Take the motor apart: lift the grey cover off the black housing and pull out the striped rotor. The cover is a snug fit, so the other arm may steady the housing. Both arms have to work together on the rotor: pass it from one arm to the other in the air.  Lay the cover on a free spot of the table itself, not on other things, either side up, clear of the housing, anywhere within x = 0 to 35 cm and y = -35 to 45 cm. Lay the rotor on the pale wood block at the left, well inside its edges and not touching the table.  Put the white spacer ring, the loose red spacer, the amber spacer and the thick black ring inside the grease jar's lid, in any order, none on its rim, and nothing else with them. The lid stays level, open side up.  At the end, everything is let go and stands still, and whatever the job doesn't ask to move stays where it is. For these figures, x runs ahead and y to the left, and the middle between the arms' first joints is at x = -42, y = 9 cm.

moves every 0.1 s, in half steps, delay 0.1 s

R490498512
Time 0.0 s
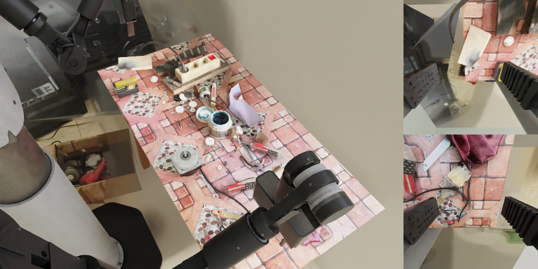C553 R542681315503600502550501413080e486664275 L432671498497600497549499413080e398655448

R479498523 L497502497
R454494549501502497500 L497502497
R433490572
R418488590504500499500
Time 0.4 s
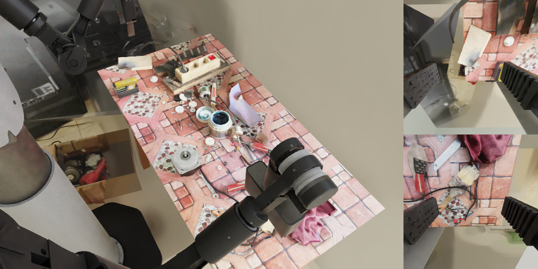C553 R531679326506600502549499413080e481664281 L432671498497600497549499413080e398655448

R414488596505500496500e462506548
R410486597505498496500e464502547
R411486595503498497500
R412484597503500497500
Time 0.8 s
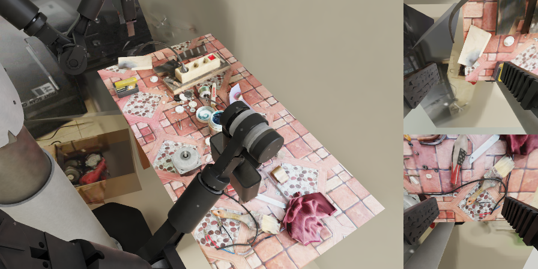C553 R515676343509600504549500413080e474665292 L432671498496600497549499413080e398655448

R410484597
R409490600504498499500
R411496599505500496500e465488545
R422526582e473498519
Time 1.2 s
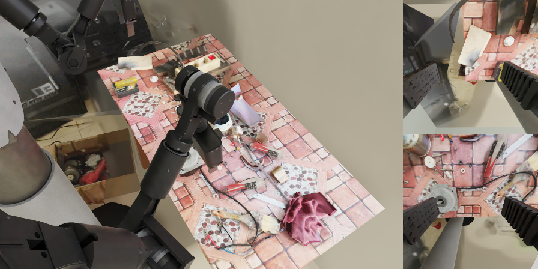C553 R497674364512599507547500412080e465664303 L432671498496600497549499413080e398655448

R441554566
R464556537
R481548513
R492538503e514508474
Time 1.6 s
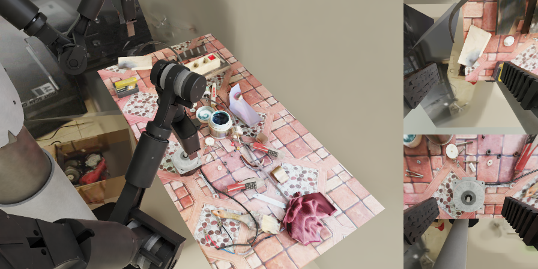C553 R489683374512599508549501413080e460664304 L432671498496600497549499413080e398655448

R497530499e526504473
R505516496
R501506497
hold
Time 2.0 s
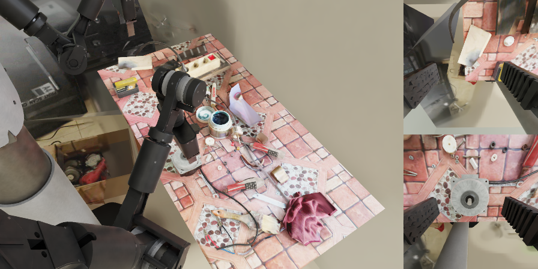C553 R488686374512599507549500413080e462665301 L432671498496600497549499413080e398655448

R500504500
R499504498
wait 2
R500514500
R498526501
R495534498
R497536497e509508473
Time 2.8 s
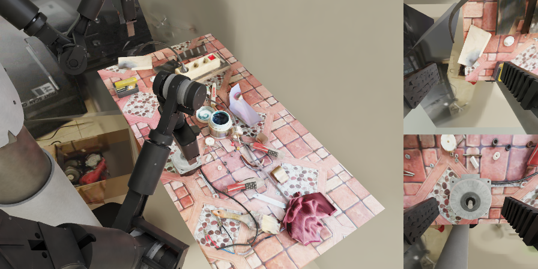C553 R488692374512599508548501412080e462666299 L432671498496600497549499413080e398655448

R497534497e516506473
R502530495
R501524497
R499522498
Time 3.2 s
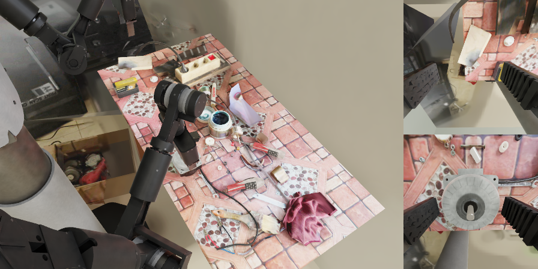C553 R488697374512599507548501412080e462667296 L432671498496600497549499413080e398655448

R499514498499500498480
R499506498499500498480e514500491
R497502499500500500484e514498493
R503500497500498500484
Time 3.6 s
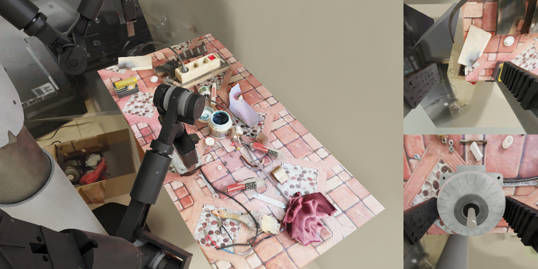C553 R488698374513599508548501412077e463667295 L432671498496600497549499413080e398655448

R501500497500498500484
R501502497
hold
hold
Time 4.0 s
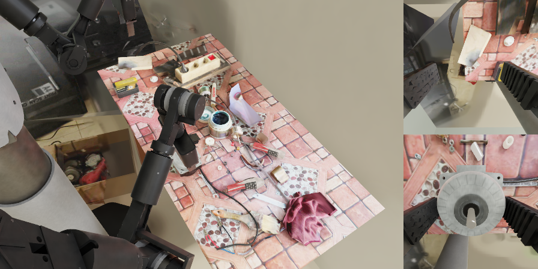C553 R488698374512599508549501413077e464667294 L432671498496600497549499413080e398655448

R501496502
R503490501
R503486501
R501486502
R501486502
R500486500e519492499
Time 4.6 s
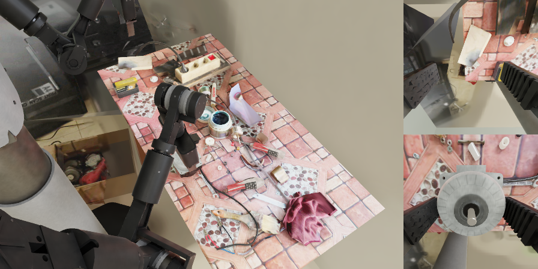C553 R488697373512599506549499413077e465666295 L432671498496600497549499413080e398655448

R501484502e523492500
R503482503
R503464501
R500444500
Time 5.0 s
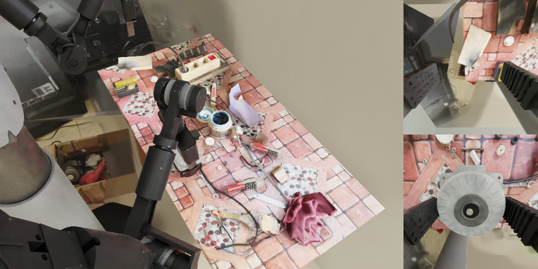C553 R488692373513599506549499413077e468665297 L432671498496600497549499413080e398655448

R501446504
R501458504
R501478502e519488506
R501494502e516494498
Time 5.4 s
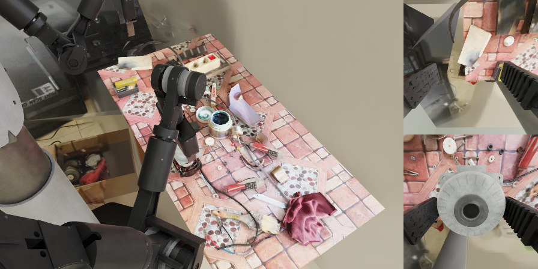C553 R488683374512599507549501413077e471662300 L432671498496600497549499413080e398655448

hold
hold
hold
R516494498
R531490497
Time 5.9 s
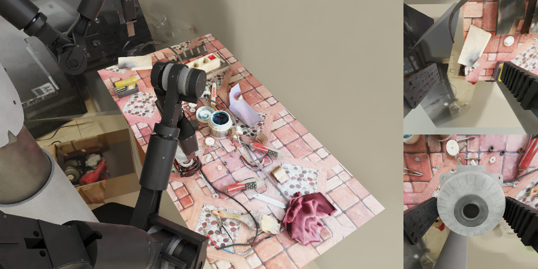C553 R490682374512599507549500413077e475660300 L432671498496600497549499413080e398655448

R568480494
R599472491
R620478490
R630488488
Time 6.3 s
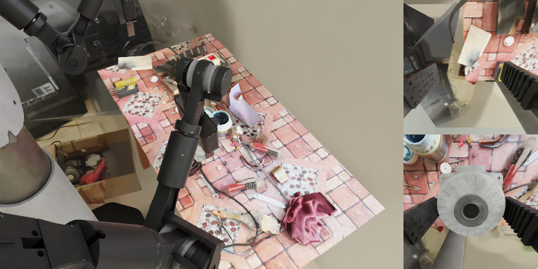C553 R507678372512599507550500413077e483656299 L432671498496600497549499413080e398655448

R633500485
R633504485
R631506486
R631506486
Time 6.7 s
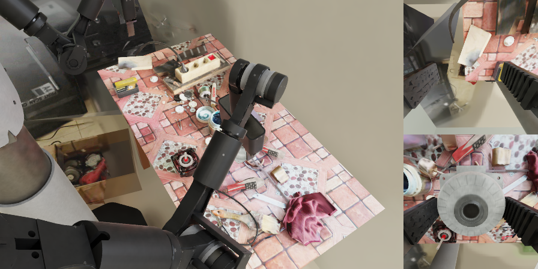C553 R538679370513599507550500413077e496647297 L432671498496600497549499413080e398655448

R631506486
R629506486
R627512487500500500490
R625520486
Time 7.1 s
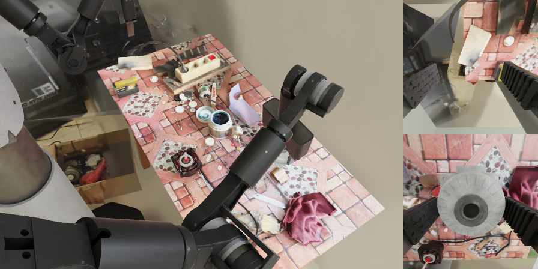C553 R563682368513599508550500414077e504638297 L432671498496600497549499413080e398655448

R594550489
R564576494
R528588494
R503588497
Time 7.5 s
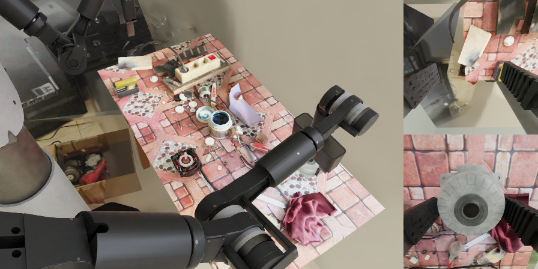C553 R579698366514599507549500413077e508632300 L432671498496600497549499413080e398655448

R498562501
R494540500
R496524501
R498520501
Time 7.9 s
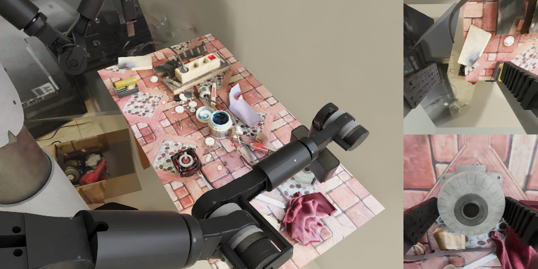C553 R579706366513599507549500413077e507632301 L432671498496600497549499413080e398655448

R500512500500500500514
hold
hold
hold
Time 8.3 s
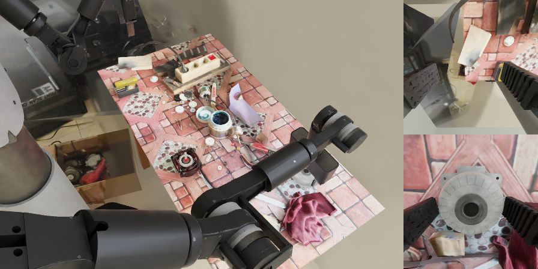C553 R579707366513599507549500413081e507632301 L432671498496600497549499413080e398655448

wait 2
R498486501
R498470501
R500434500500498500460
R502404499500500500460
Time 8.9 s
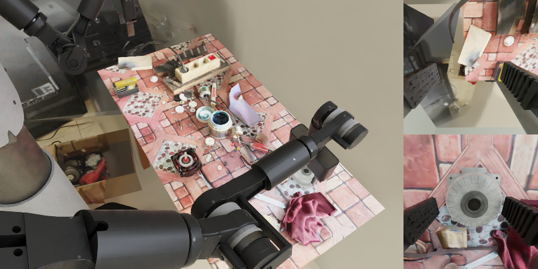C553 R577700366512599507550500414064e507632300 L432671498496600497549499413080e398655448

R482394502499500498476
R457396505499500498494
R424432507498500501500
R395462511498498505500
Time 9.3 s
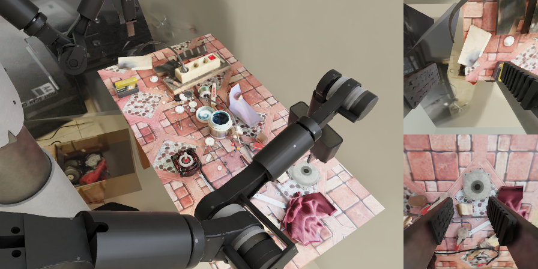C553 R565679367511599506549500413041e506635299 L432671498496600497549499413080e398655448

R381482512
R379494513499500503500
R374498512498498505500e445550514
R373500513498498505500e442548517
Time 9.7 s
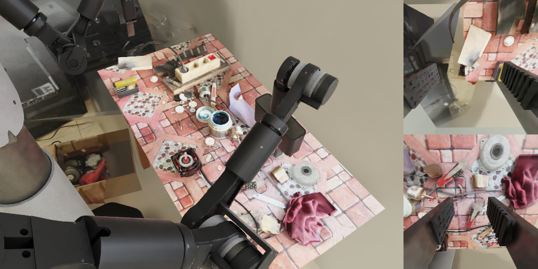C553 R539677369507600504549500413041e498644299 L432671498496600497549499413080e398655448

R371498516498500505500
R373498515498498505500
R375496514500498504500
R374498512498498505500
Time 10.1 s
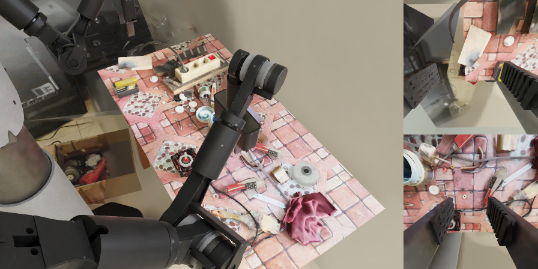C553 R516676371504600502549500413041e488650303 L432671498496600497549499413080e398655448

R375500514498498505500
R380502515500498504500
R410532510
R441558507499498503500
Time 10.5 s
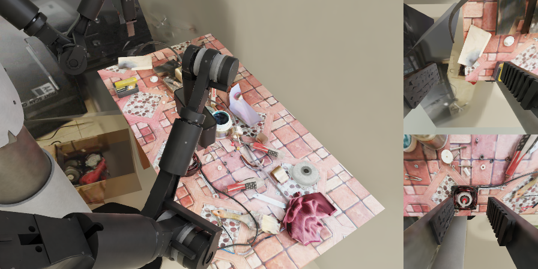C553 R491680374501600501550500413041e476657305 L432671498496600497549499413080e398655448

R468554501
R489542498
R497524497
R499506498
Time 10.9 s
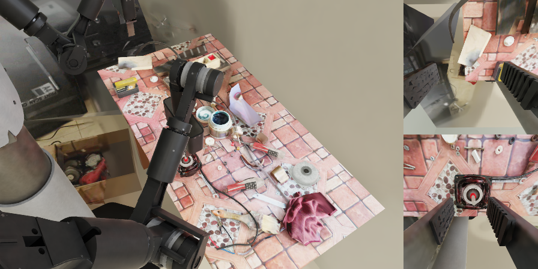C553 R488687374500600501550500414041e472660304 L432671498496600497549499413080e398655448

hold
hold
hold
R501514497500500500483
R502526495500500500483
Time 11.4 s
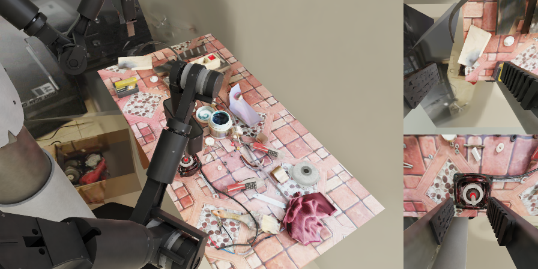C553 R488689374500600501550501413028e471661302 L432671498496600497549499413080e398655448

R502530493500500500494
R502530493
R500526494
R499522496
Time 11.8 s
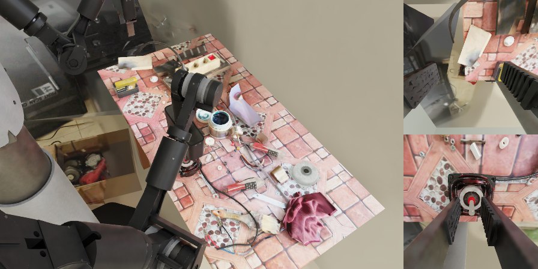C553 R488694373500600501550501413025e471662300 L432671498496600497549499413080e398655448

R500512500498500501475
R500504500498500501475e511498496
R500500500500500500492e511498494
R503500497500500500494
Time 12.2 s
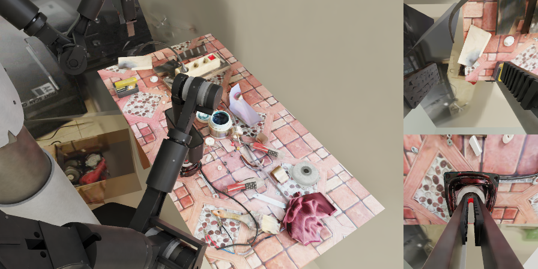C553 R488695373500600500550500413007e471662299 L432671498496600497549499413080e398655448

R500500500500500500494
R500500500500500500494
hold
R503488501 L514496491500506496500
R505476502 L525492482501514491500
R503460503 L552482462502528482500
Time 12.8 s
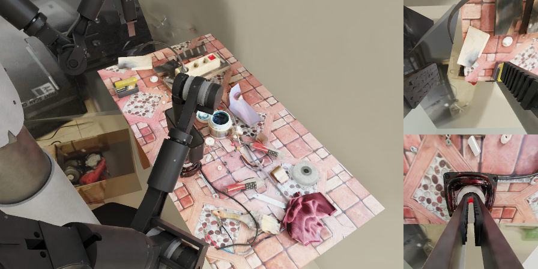C553 R489694373500600500550500413007e472661300 L434670497499600498545498411080e398655447

R501448502 L575472444503540473500e497508491
R501438504 L590468431503546469500e492510495
R502432506 L590466431505550468500
R510426533515500507494 L591466424505552468500
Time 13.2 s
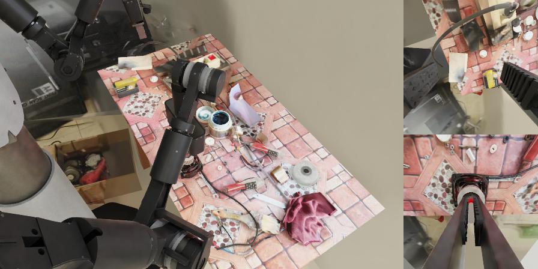C553 R489680374499600501550501413007e475658304 L455663481524597497506495400080e397656444

R517424558532500516494 L589468418505552466500e489510500
R526442582545500524494e510488515 L578474411501552468500e480516514
R532460603554502531494e499498509 L566480414500550470500
R532470597552502532494 L557484411490552472500
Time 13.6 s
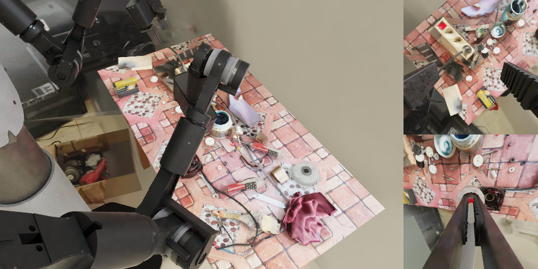C553 R494668390483594531548535419006e476655309 L471657465542590486470499405080e397658443

R530474591550502531494 L549488407480554475500
R520484565534502522494 L544490407480552475500e489506523
R512490538520502514494 L540492402481552477500e483508536
R502494518509500507494e512500491 L532498409483552478500
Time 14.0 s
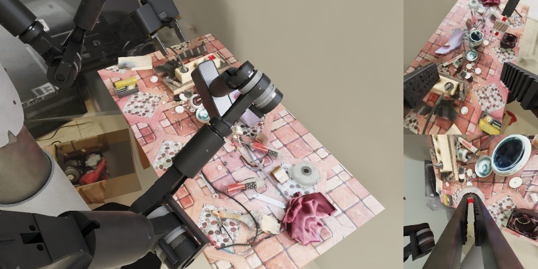C553 R498664406469577556539564433007e475655311 L482654440545574450429497430080e396658444

Re518500485 L531500405483552477500
L533516411486538484500e493504522
L537532420490522491500e488506526
L521538447499510498500
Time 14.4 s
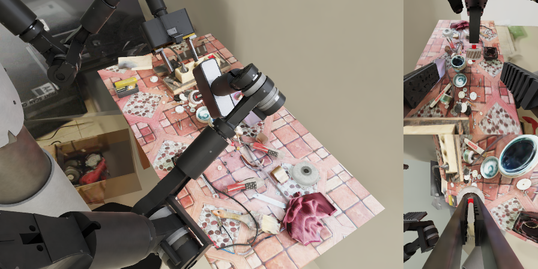C553 R498664406468577556538564434007e476655310 L490656423540564434414501449080e395659446

L513534467
Re514500486 L511522477e487506533
Re516500486 L506516483e485504550
R503504497 L501516502
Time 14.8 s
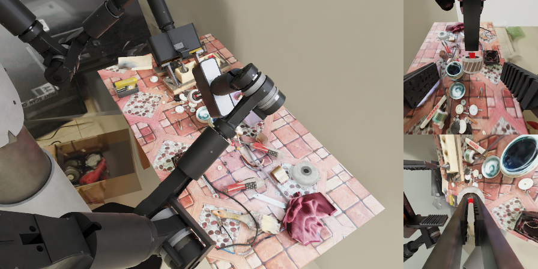C553 R498664406468577556539564434007e477655309 L492662417539564434413500450080e393660450

L500506504
hold
hold
hold
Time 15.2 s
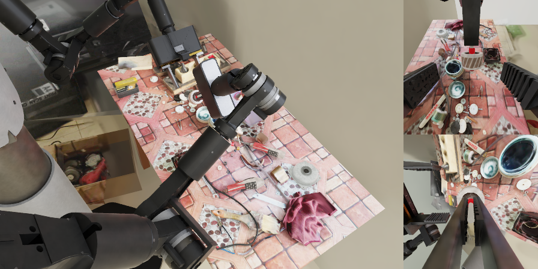C553 R498664406468577556538564434007e477655308 L492662417538564434413500450080e392660452

hold
hold
hold
L506512487500500500480
L511524472500500500480
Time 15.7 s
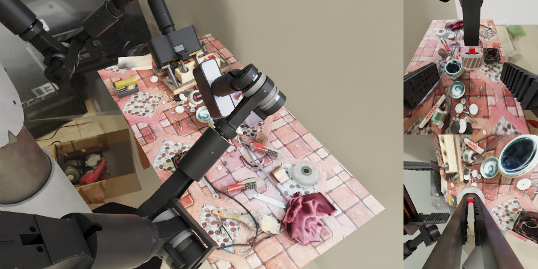C553 R498664406468577556538564434007e477655308 L493663416539564434414500450065e392660453

L514532463500502500493e492502518
L517536460e491502527
L512534474
L510522481
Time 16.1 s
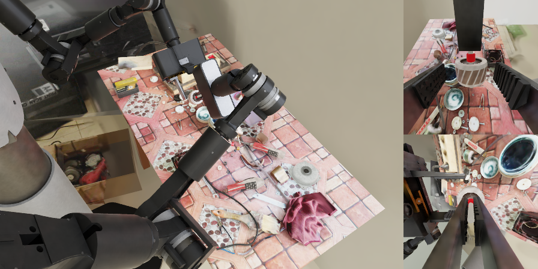C553 R498664406468577556538564434007e477655308 L496670409538564433413500450061e391660455

L504512488500500500460e494498525
L500504496500500500460e494494541
L496506506503500501460
L500502504500500500460
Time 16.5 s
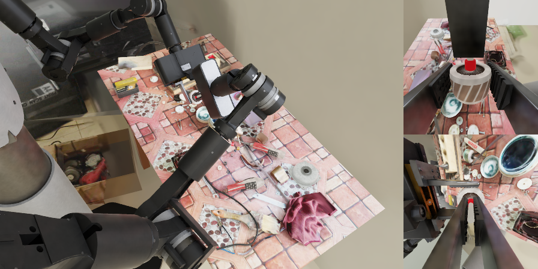C553 R498664406468577556538564434007e477655308 L497671407538564433413500450042e391660457

L500500500500500500460
L500500500500500500460
R500498500500500500524
R500498500500500500524
R500500500500500500513
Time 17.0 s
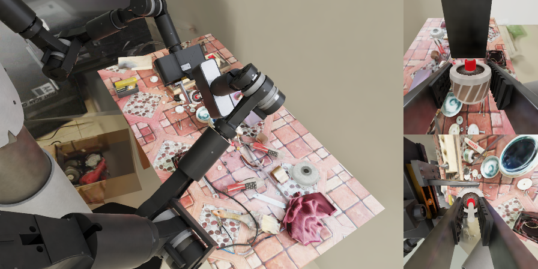C553 R498664406468577556539564434030e477655308 L497671407538564433413500450042e391660458

hold
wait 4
R505486492
R512474481
R525468469497500497538 L493490511
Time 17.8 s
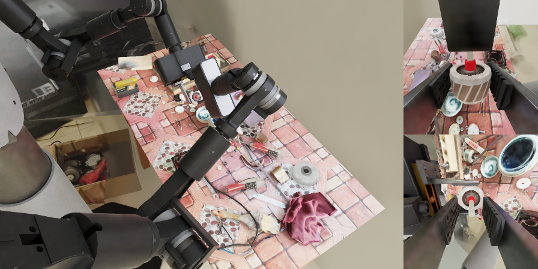C553 R499661404468577556539564434030e480653308 L497671407538564433413500450042e390659459

R536468459492500495538 L487480522e494490543
R557500458472500483521 L474466552502498499490e484490561
R572534458453500471500 L460458583504496500490
R578546456445500467500 L455472604510472511490
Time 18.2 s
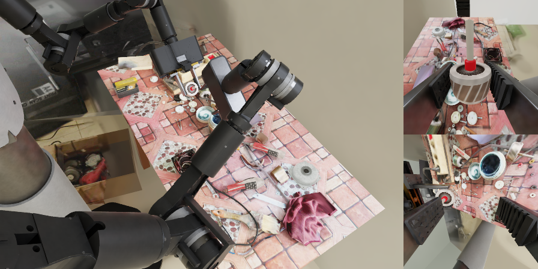C553 R512664394481592534546539420068e490645308 L490664420540566437416499446042e386659468

R581548455445500467500 L453492615517452522490
R570556464453500471500 L448504613519450523490
R554564472461498476500 L448512613519450523490e470512511
R526558484479498489500 L445516612518450521490e475512503
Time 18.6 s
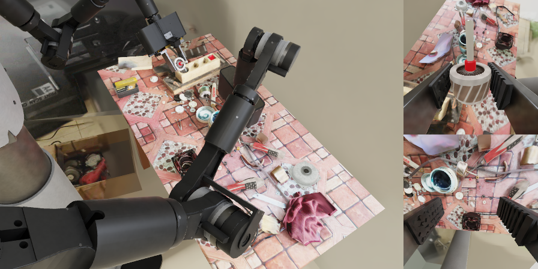C553 R526677385500600501550501413068e496638310 L479665446546581464444495417042e382661467

R505548496 L444516608519448523490
R499536498 L436520603516452526490
R499526498 L434516586510454522490e583508235
R500514500 L426522553496460525490e542492378
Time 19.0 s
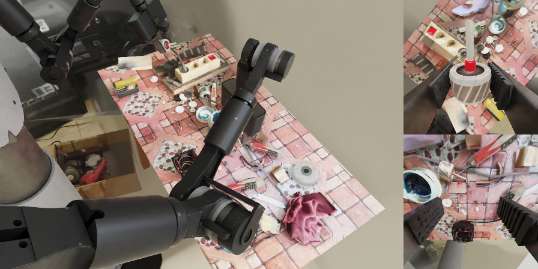C553 R526683386500600501550501413068e496638310 L466670469538592491474501403042e385664454

R497504499 L424524560495472527490
L412528586503474531490
L407530583503472531490
L407536577504474533490e464510564
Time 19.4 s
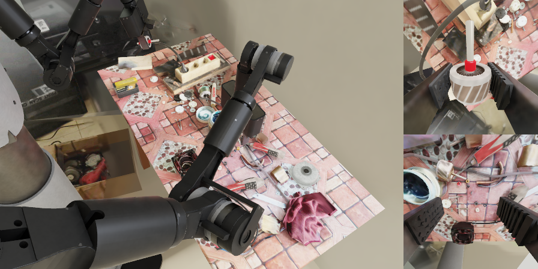C553 R526683386500600501550501413068e496638310 L445677485515599497498497400042e385664449

L408542574504474533490e460510564
L432562559504482522490
L457582535502490512490
L476570515500496506490
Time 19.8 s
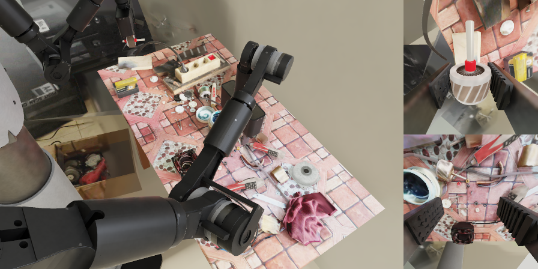C553 R526683386500600501550501414068e496638310 L434688495502600499509499400042e379667455

L488550502
L497532499
L499524498
L497512499
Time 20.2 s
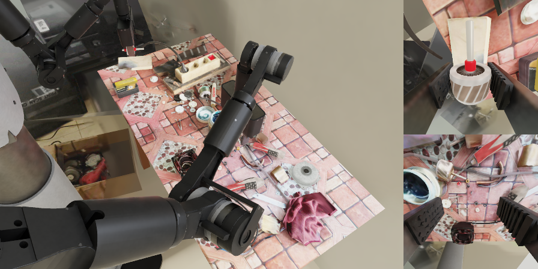C553 R526683386500600501550501414068e496638310 L432696496501600499510499400042e374669454

L498504501
hold
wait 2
L500514500
L500528500
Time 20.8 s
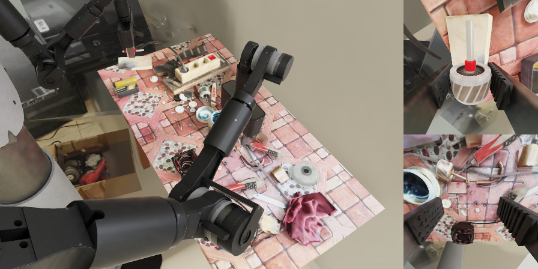C553 R526683386500600501550501414068e496638310 L433698496501600500510499400042e372670454

L497532499
L496532501
L498526501
L497520499
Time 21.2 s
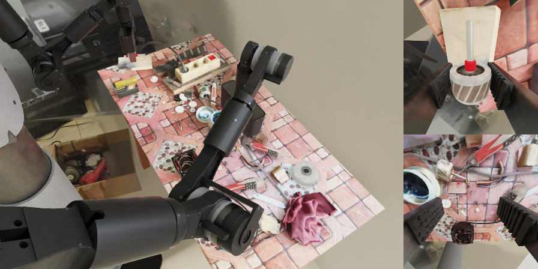C553 R526683386500600501550501414068e496638310 L432704496501600500510500401042e370671453

L497510499500500500517
L500502500500500500517e489502510
L501500502500500500512e492502512
hold
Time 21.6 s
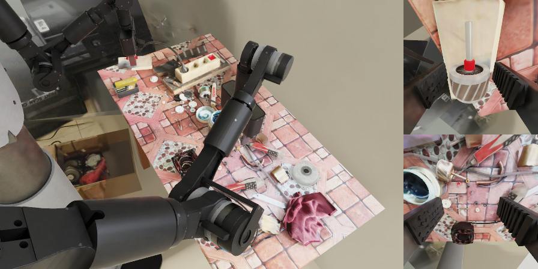C553 R526683386500600501550501414068e496638310 L432705497501600499510499401059e369672453

hold
hold
R500506506500508500460 L499488498
R499512513500516500460 L500474500
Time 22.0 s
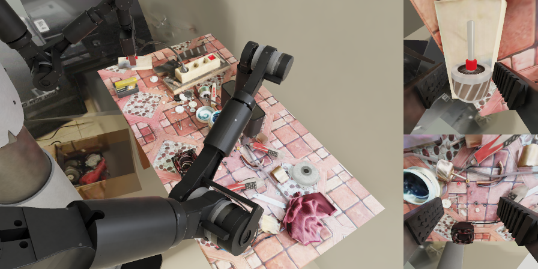C553 R527684386501600500546500411042e495638311 L431704496500600499510499401059e370671455

R493524528501532502468 L503446501
R489536540501546502486 L503424501
R489548534501550502494 L505414502
R491558522501548502500 L507410502
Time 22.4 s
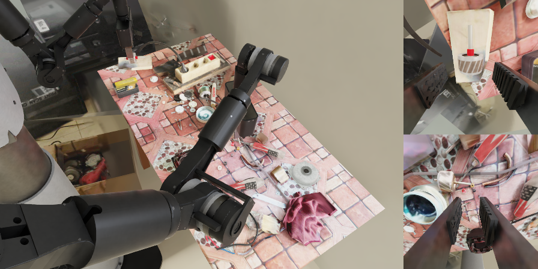C553 R526693392501600501513501401021e490639315 L431689496499600499510499401059e375668457

R493550509501532502500 L505432502
R494540502499518503500 L507456502
R497530503498508501500 L504480500
R494520507 L503494501
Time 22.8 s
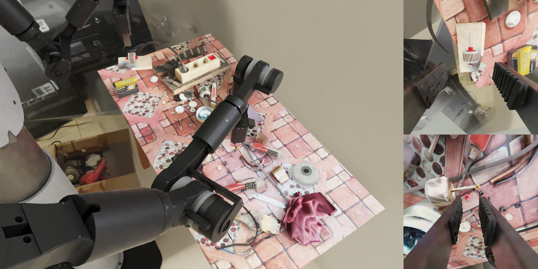C553 R526701394500600500500500400020e487640317 L432681497500600499510499401059e380665459

R495510504
hold
hold
hold
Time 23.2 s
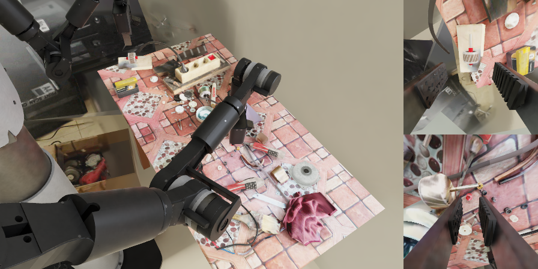C553 R525702394500600500501500400020e486641318 L432681496500600499510499401059e380665459

hold
R500510500500498500500
R499520503502496499500
R496524501500494500500
R496526501500492500500
R498524501
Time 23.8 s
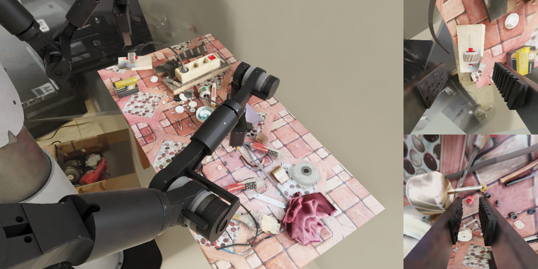C553 R525707395501600501505501400020e486641318 L432681496500600499510499401059e380665459

R497524499
R499514498498500501480
R500504500498500501480e511494496
R501500502500500500493e511494494
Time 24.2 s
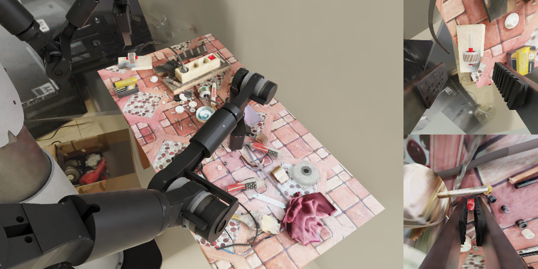C553 R524710395500600501505501400008e486641317 L432681496500600499510499401059e380665459

R503500497500500500493
R501500497500500500493
hold
hold
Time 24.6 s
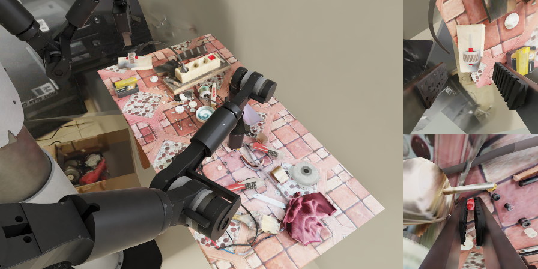C553 R524710395500600501505501400008e487641317 L432681496500600499510499401059e380665459

hold
R500482500
R500464500
R499432503503490497493
R498404505503478497493
R473422519504468494493
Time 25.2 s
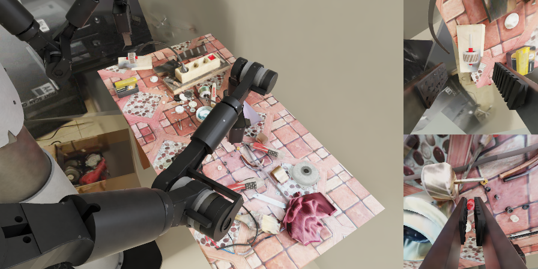C553 R522694395501600502517502401008e487640317 L432681496500600499510499401059e380665459

R443448532506462493493
R418476556506450493493
R407494577508442493493
R436498603508442493493
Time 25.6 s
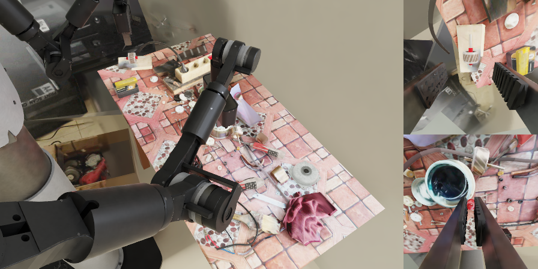C553 R507690408505600508554504416008e485635323 L432681496500600499510499401059e380665459

R473498623508442493493
R489516598504456494493
R495530572503470497493
R494542534500486500493e493464528
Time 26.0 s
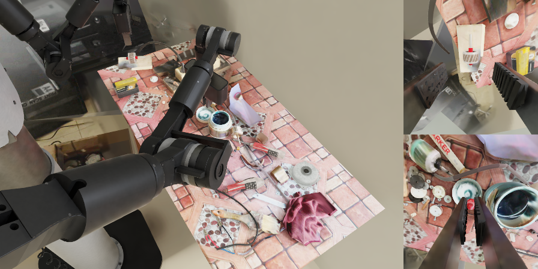C553 R505695426505599513576505435008e481628332 L432681496500600499510499401059e380665459

R497542510
R502534499
R497524499
R498512501
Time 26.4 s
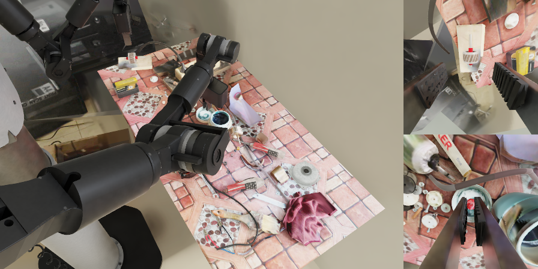C553 R505702428505599513576505436008e480624335 L432681496500600499510499401059e380665459

hold
hold
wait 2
R500508500
R500514500
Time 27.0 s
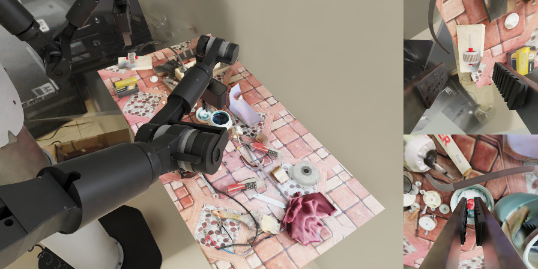C553 R505703428505599513576505436008e480624335 L432681496500600499510499401059e380665459

R499520498
R497522499
R498520501
R498518501
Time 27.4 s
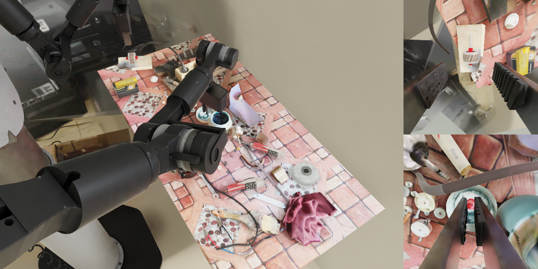C553 R505708428505599513576505436008e479624336 L432681496500600499510499401059e380665459

R499508498500500500514
R500502500500500500507
hold
hold
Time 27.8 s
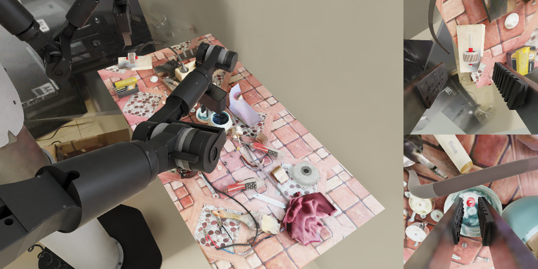C553 R505708428505599513576505436016e479624336 L432681496500600499510499401059e380665459

hold
hold
R499484498
R499468496
R502440495500498500500
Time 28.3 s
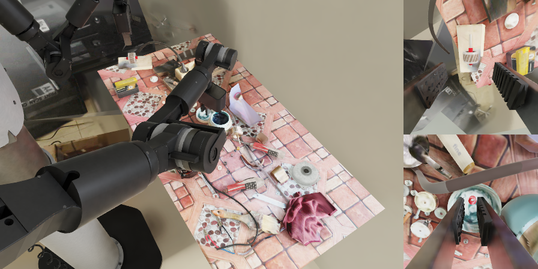C553 R504704429505599513577505436015e480624335 L432681496500600499510499401059e380665459

R506418493498496501500
R516430468497496499508
R523450442496496500508
R534482407496496500500
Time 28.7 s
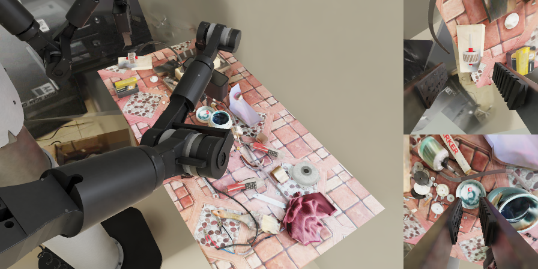C553 R506689419503599511579504439023e487629326 L432681496500600499510499401059e380665459

R540500383494496500500
R542510371492496501500e555552396
R543506373494496502500
R545508373494496500500
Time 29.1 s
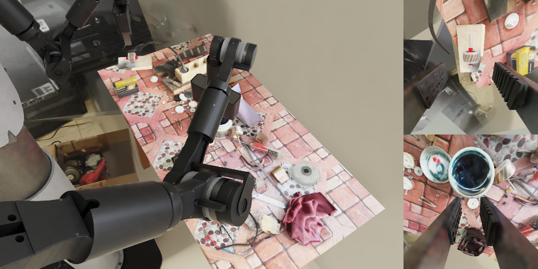C553 R513689393501600506582502442023e496638308 L432681496500600499510499401059e380665459

R542512378494496500500
R532538409494496500500
R525564440494496500500
R510562469494498502500
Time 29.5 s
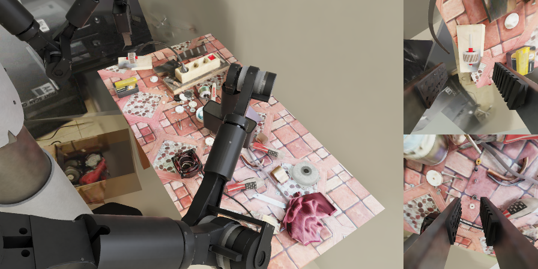C553 R519697377501600502584501445023e500643295 L432681496500600499510499401059e380665459

R504550488e484520497
R496534500e482516504
R493526505
R496512506
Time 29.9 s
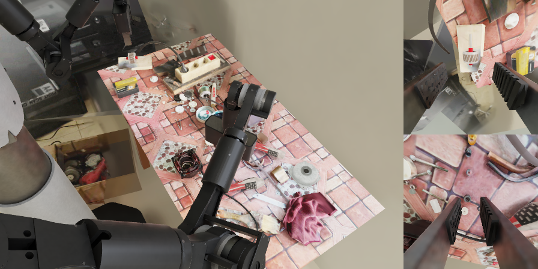C553 R519704376500600501583500445023e498646293 L432681496500600499510499401059e380665459

hold
hold
hold
R501510502500498500500
R501522502
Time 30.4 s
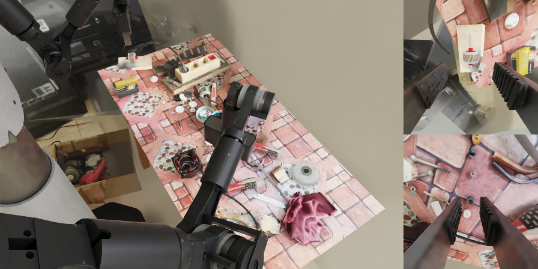C553 R519706377500600501584500445023e497647294 L432681496500600499510499401059e380665459

R500526500
R500524500
R500514500498500501477
R498504501498500501477
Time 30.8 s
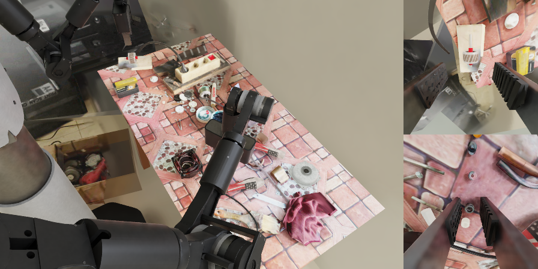C553 R519710377500600500584500445010e497647294 L432681496500600499510499401059e380665459

R498500501500500500491
R500500500500500500491
R500500500500500500491
hold
R500484500
R502466499
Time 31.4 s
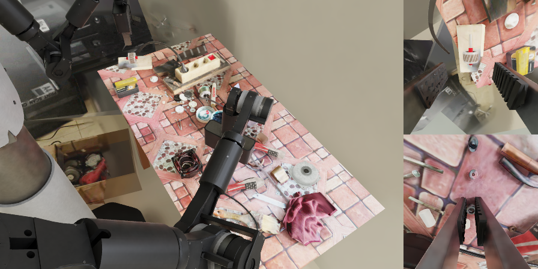C553 R519708377500600500584500446010e498646295 L432681496500600499510499401059e380665459

R497432510501490497491
R492404520505480496491
R477418558509468495491
R459448590508460493491
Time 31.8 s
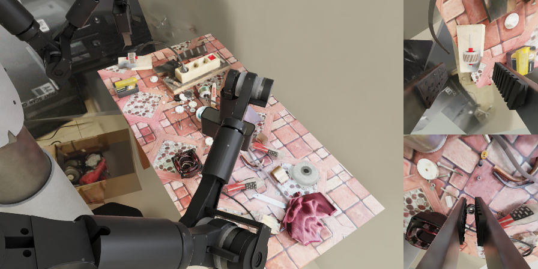C553 R515692384502600503593499462010e498641301 L432681496500600499510499401059e380665459

R444472613508458493491
R441490622509458495491
R454496630507462495491e453462596
R470494633507464495491e451444603
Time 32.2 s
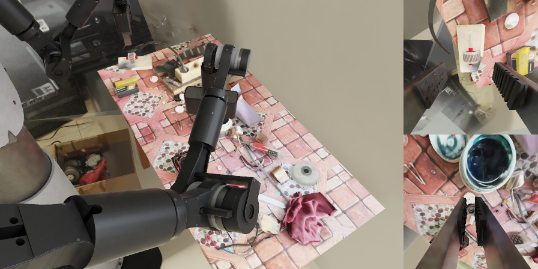C553 R506691410505599510600496492010e493633317 L432681496500600499510499401059e380665459

R478512606506472498491
R488532577503480497491
R491544540502490499491
R495546508
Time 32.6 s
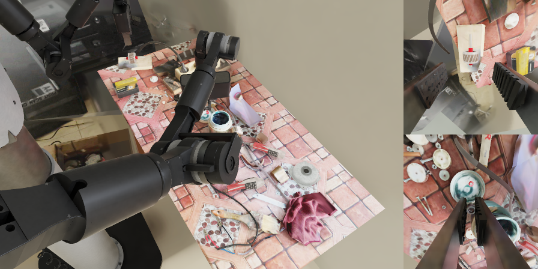C553 R505698424506599513600494505010e486627328 L432681496500600499510499401059e380665459

R498536501
R497526499
R498512501
hold
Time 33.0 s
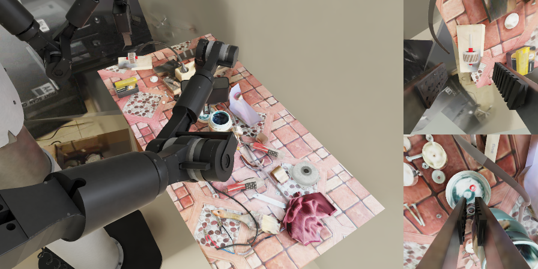C553 R505702424505599513600494504010e485627329 L432681496500600499510499401059e380665459

hold
hold
R498510501
R499520503
R498524501
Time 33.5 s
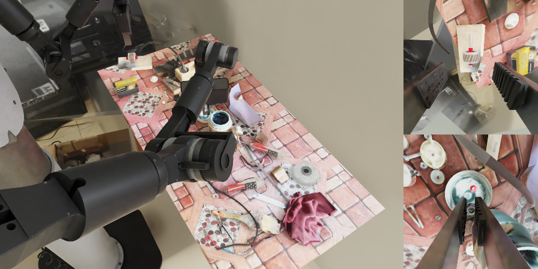C553 R505704424505599513600494504010e484627330 L432681496500600499510499401059e380665459

R497524499
R497514499498502501514
R500504500498502501507
R499498503
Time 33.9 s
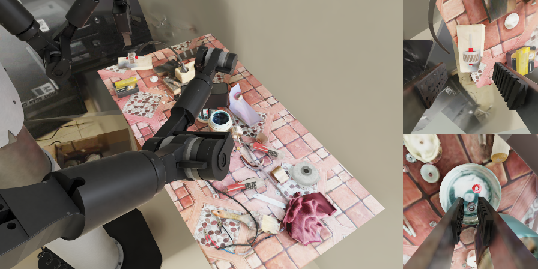C553 R504708424505599512600495504019e483628331 L432681496500600499510499401059e380665459

hold
hold
hold
R499484498
R500470494
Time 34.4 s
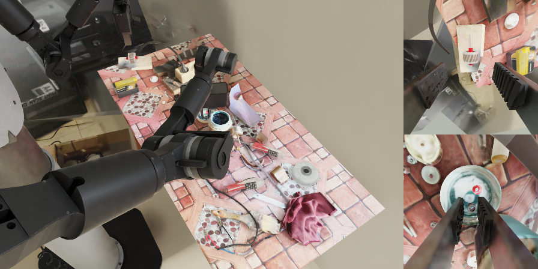C553 R503706424505599513600495504017e483627331 L432681496500600499510499401059e380665459

R506442493500510500500
R509420495498520501500
R528432473497528503505
R545452449497534503505
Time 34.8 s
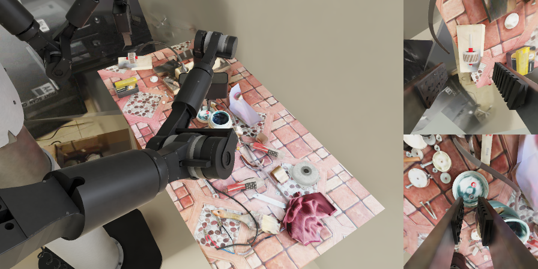C553 R505692422504599510599497490020e487627328 L432681496500600499510499401059e380665459

R566480420495538504500
R576498399495540504500
R580504394495542504500
R580506394495542504500
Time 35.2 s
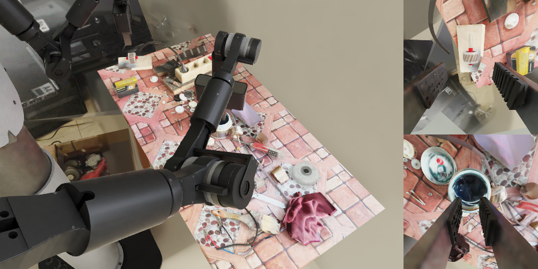C553 R521689400503600505590499457021e496631316 L432681496500600499510499401059e380665459

R562526415493542505500
R545546437493542505500
R523550464495530504500
R508546486497518503500
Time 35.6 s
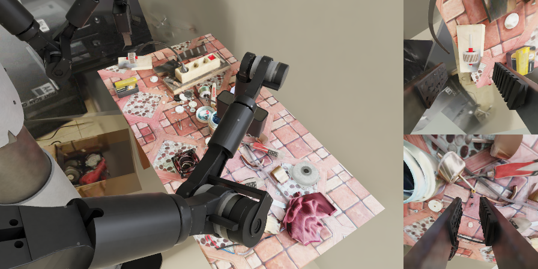C553 R529698389501600501576500435021e499635309 L432681496500600499510499401059e380665459

R497534499499508503500
R493524505
R497512503
hold
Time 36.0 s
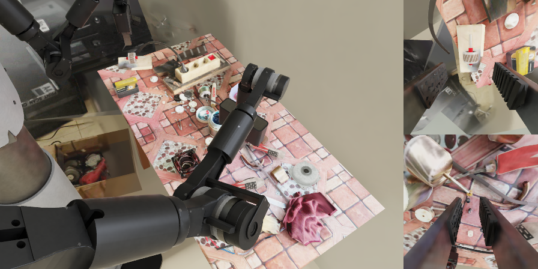C553 R529702389500600500575500433021e498637309 L432681496500600499510499401059e380665459

hold
hold
R499508503
R499518503
R498524501
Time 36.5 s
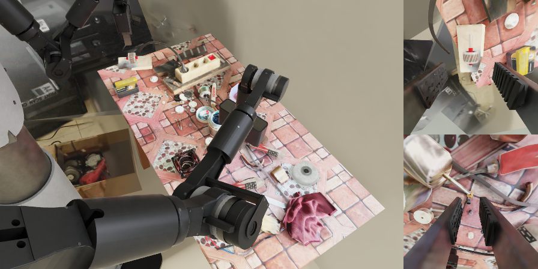C553 R529704389500600500575500433021e497637309 L432681496500600499510499401059e380665459

R498528501
R498526501
R497522499
R498512501500502500478
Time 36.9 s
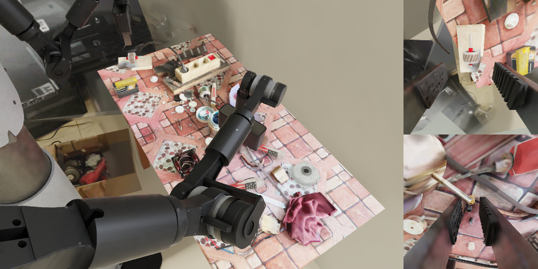C553 R529709389500600501575500433021e496638309 L432681496500600499510499401059e380665459

R498504501500500500478
R500500500500500500493
R500500500500500500493
R500502500500500500493
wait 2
R499484496
R496470495
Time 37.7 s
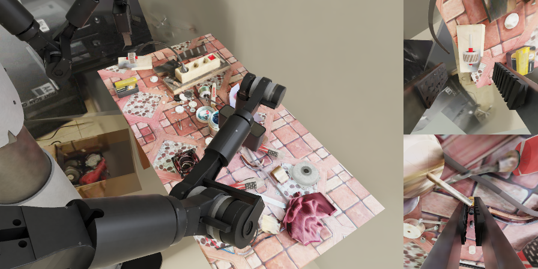C553 R528708389500600500574500433008e496638309 L432681496500600499510499401059e380665459

R494440500502514499493
R491414505504526500493
R472424523506538500493
R456442536506548500493
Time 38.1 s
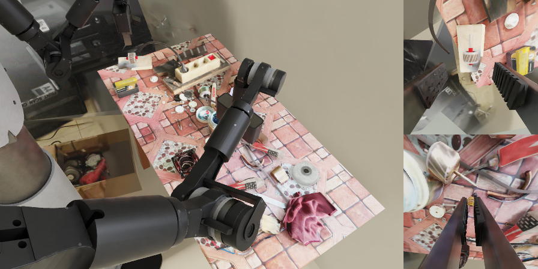C553 R526694390501600502559502419008e495638310 L432681496500600499510499401059e380665459

R429468550509552501493
R410488563511556502493
R420496577510556503493
R433500589510556503493
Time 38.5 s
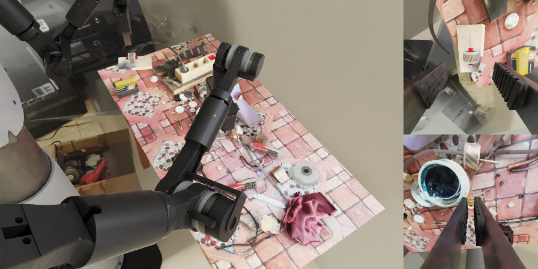C553 R509690405503600509513509401008e484639320 L432681496500600499510499401059e380665459

R459500603510556503493
R484500613508554504493
R494520581505534502493
R493538551504516500493
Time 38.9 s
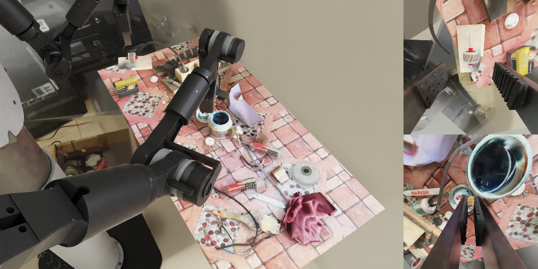C553 R506692424506599514482515403008e477634331 L432681496500600499510499401059e380665459

R493544522501508502493e506480511
R495538504e514490497
R505528496
R501522497
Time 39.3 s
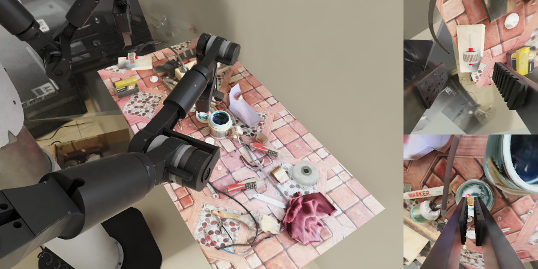C553 R506701426505599514478515404008e476630334 L432681496500600499510499401059e380665459

R500512500
hold
hold
hold
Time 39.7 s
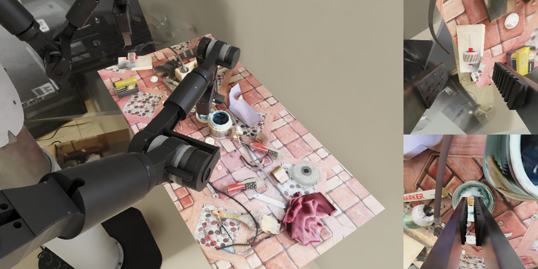C553 R506702426505599513478514404008e476630334 L432681496500600499510499401059e380665459

hold
R501508497
R502518495
R503524497
R501524497
R499514498500500500514
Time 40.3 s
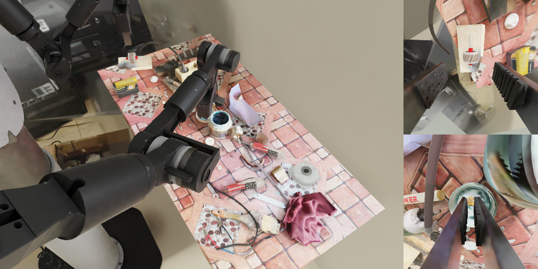C553 R506706426505599514478515404008e476630334 L432681496500600499510499401059e380665459

R500504500500500500507e515494494
Re516492496
R508498497
hold
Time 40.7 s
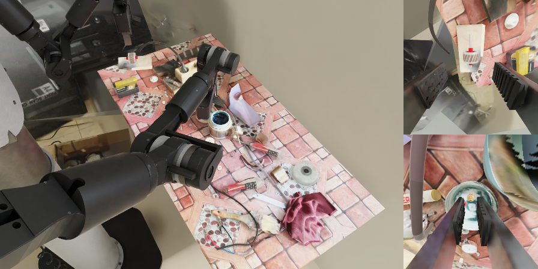C553 R506707426505599514478515404015e477630333 L432681496500600499510499401059e380665459

hold
hold
hold
R497484499
R497468499
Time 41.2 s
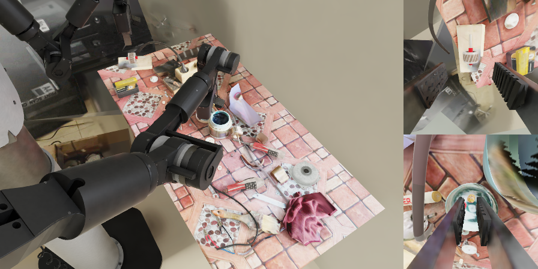C553 R506705425505599513478514404015e478629333 L432681496500600499510499401059e380665459

R502442499500494500500
R503420497496490501500
R511434466496490500508
R515454437497488499508
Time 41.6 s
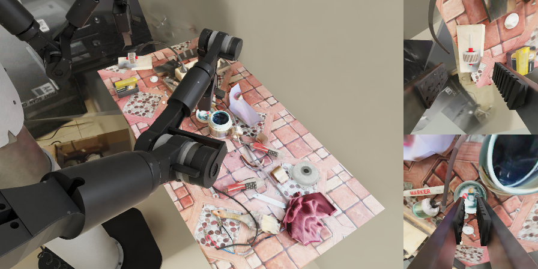C553 R506691423504599512483512402020e482630329 L432681496500600499510499401059e380665459

R523484400496486500500e552552417
R527500377494488500500e556556398
R532508367493488498500
R530506367494486500500
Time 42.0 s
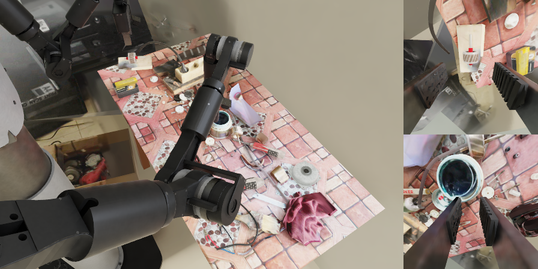C553 R510688399502600508494508401022e491639313 L432681496500600499510499401059e380665459

R529508370494486500500
R528510374493488498500
R523538406493488498500
R518566440494486500500e495530451
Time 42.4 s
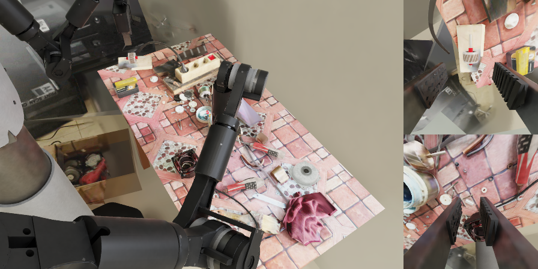C553 R515694374501600503507503400022e496648294 L432681496500600499510499401059e380665459

R507562467494490502500e485524478
R498552488494496502500
R496536500
R494524507
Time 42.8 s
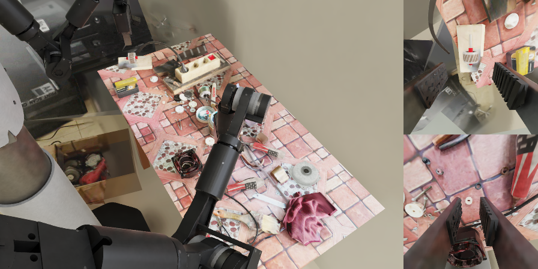C553 R516703371501600500510500400022e495651290 L432681496500600499510499401059e380665459

R495512504
R496502501
hold
hold
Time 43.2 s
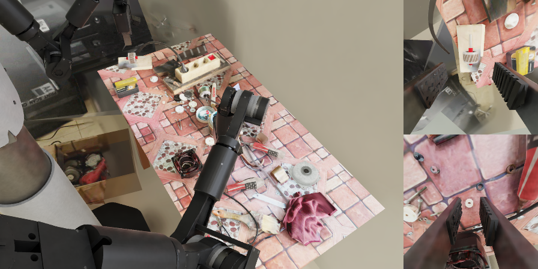C553 R515704372500600500510500400022e494651291 L432681496500600499510499401059e380665459

R496510501
R495520504
R496526501
R497526499
R497514499501498502478
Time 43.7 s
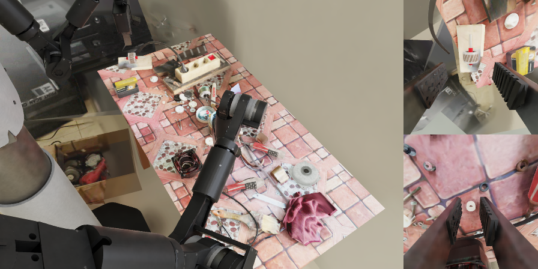C553 R515709372501600500510500400022e493652290 L432681496500600499510499401059e380665459

R498504501501498502478
R502500499500500500491
R500500500500500500491
R500500500500500500491
hold
R500486500
R500470500
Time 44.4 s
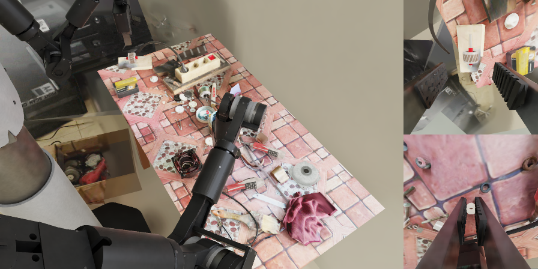C553 R514709372500600500511500401010e493652291 L432681496500600499510499401059e380665459

R498438507502508499491
R499410515504514499491
R488420549508518497491
R477438583510524498491
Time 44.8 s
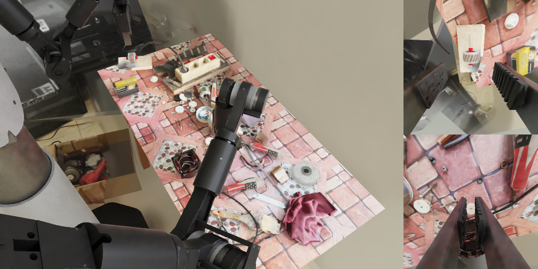C553 R512693378501600503498503400010e492648299 L432681496500600499510499401059e380665459

R465466607508526499491
R459488620508526499491e442482598
R457494627509524501491e439474599
R459496630509524501491
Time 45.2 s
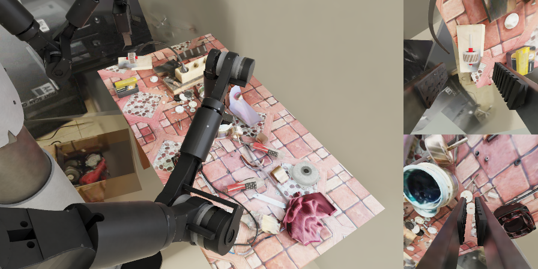C553 R506691403504600509477509403010e484642317 L432681496500600499510499401059e380665459

R470494626509522501491
R476494624507520502491
R484518589504514500491
R486538561504508500491
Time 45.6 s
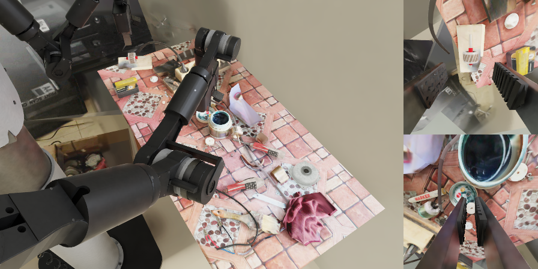C553 R503694425505599514465515408010e478633331 L432681496500600499510499401059e380665459

R491544529e500476517
R493538505e509488501
R505530496
R501522497
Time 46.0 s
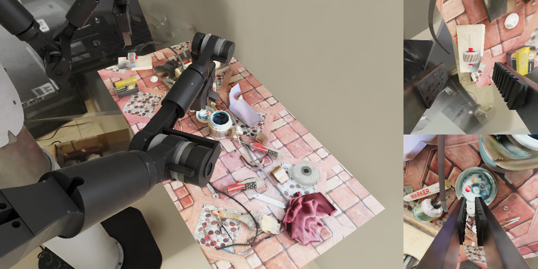C553 R502701428505599514463515408010e476629334 L432681496500600499510499401059e380665459

R500512500
hold
hold
hold
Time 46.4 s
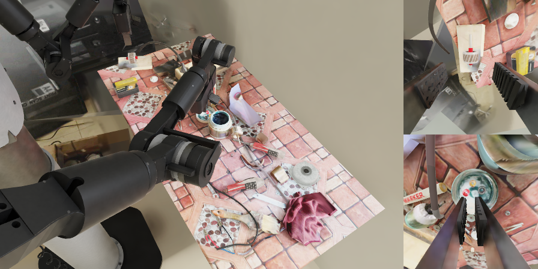C553 R502702427505599514463515408010e476630334 L432681496500600499510499401059e380665459

hold
R501508497
R503518497
R501522497
R499522498
R500512500498500501514e507490502
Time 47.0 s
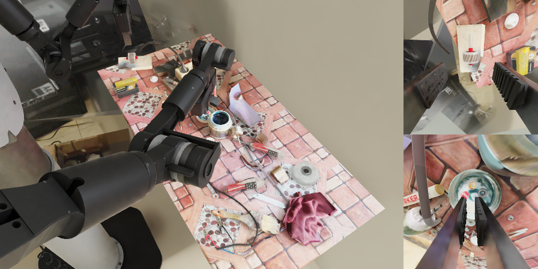C553 R503707427505599514463515408014e477629334 L432681496500600499510499401059e380665459

R498502501498500501507e510488503
R503496501
hold
hold
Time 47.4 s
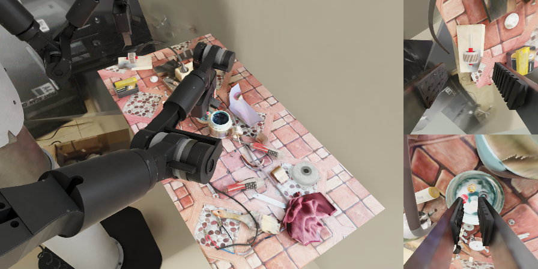C553 R503707427505599513463514408017e477629334 L432681496500600499510499401059e380665459

hold
R499486498
R499472496
R499442498
R501418497
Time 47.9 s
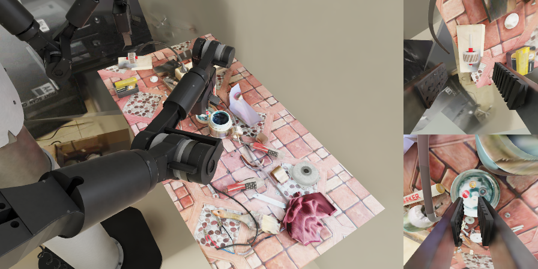C553 R502698426504599513463514408017e479629333 L432681496500600499510499401059e380665459

R502436495499478492533
R502462495496456484533
R501476491493450481517e523488492
R501480491493446481500e524486491
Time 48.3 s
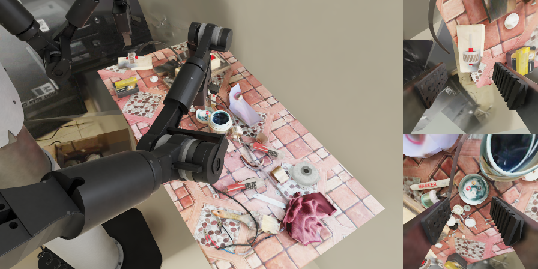C553 R501690425510599512490513401050e481628332 L432681496500600499510499401059e380665459

R505484490490444480500
R503484490490444480500
R499484492493448481500
R498486490494452483500
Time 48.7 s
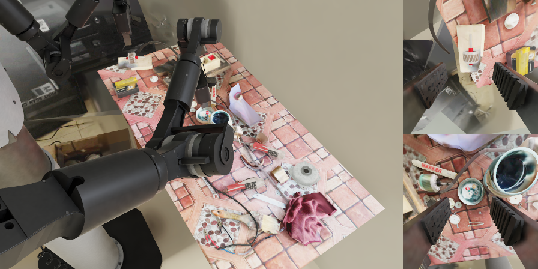C553 R501686423520597512538504408050e486626329 L432681496500600499510499401059e380665459

R501492491496468489500
R502496495498482494500
R501498497499490496500
hold
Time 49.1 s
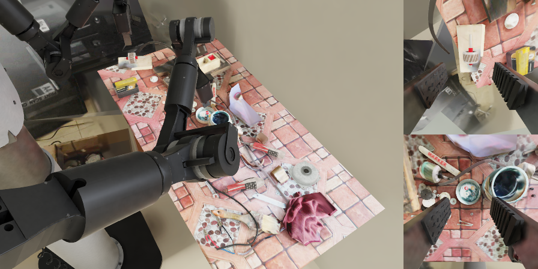C553 R501685422523596514550500414050e488627327 L432681496500600499510499401059e380665459

hold
hold
hold
hold
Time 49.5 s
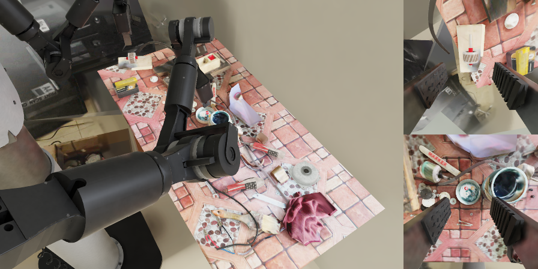C553 R501685422523596514550500414050e488627327 L432681496500600499510499401059e380665459

hold
hold
hold
hold
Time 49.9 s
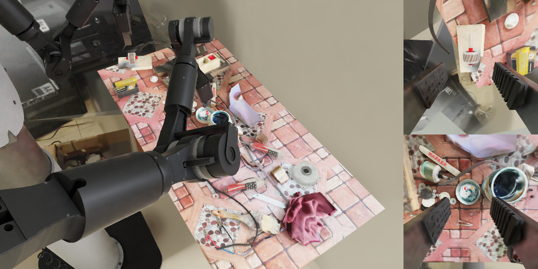C553 R501685422523596514550500414050e488627327 L432681496500600499510499401059e380665459

hold
hold
hold
hold
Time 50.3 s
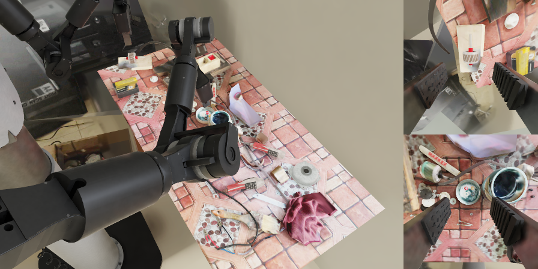C553 R501685422523596514550500414050e488627327 L432681496500600499510499401059e380665459

done
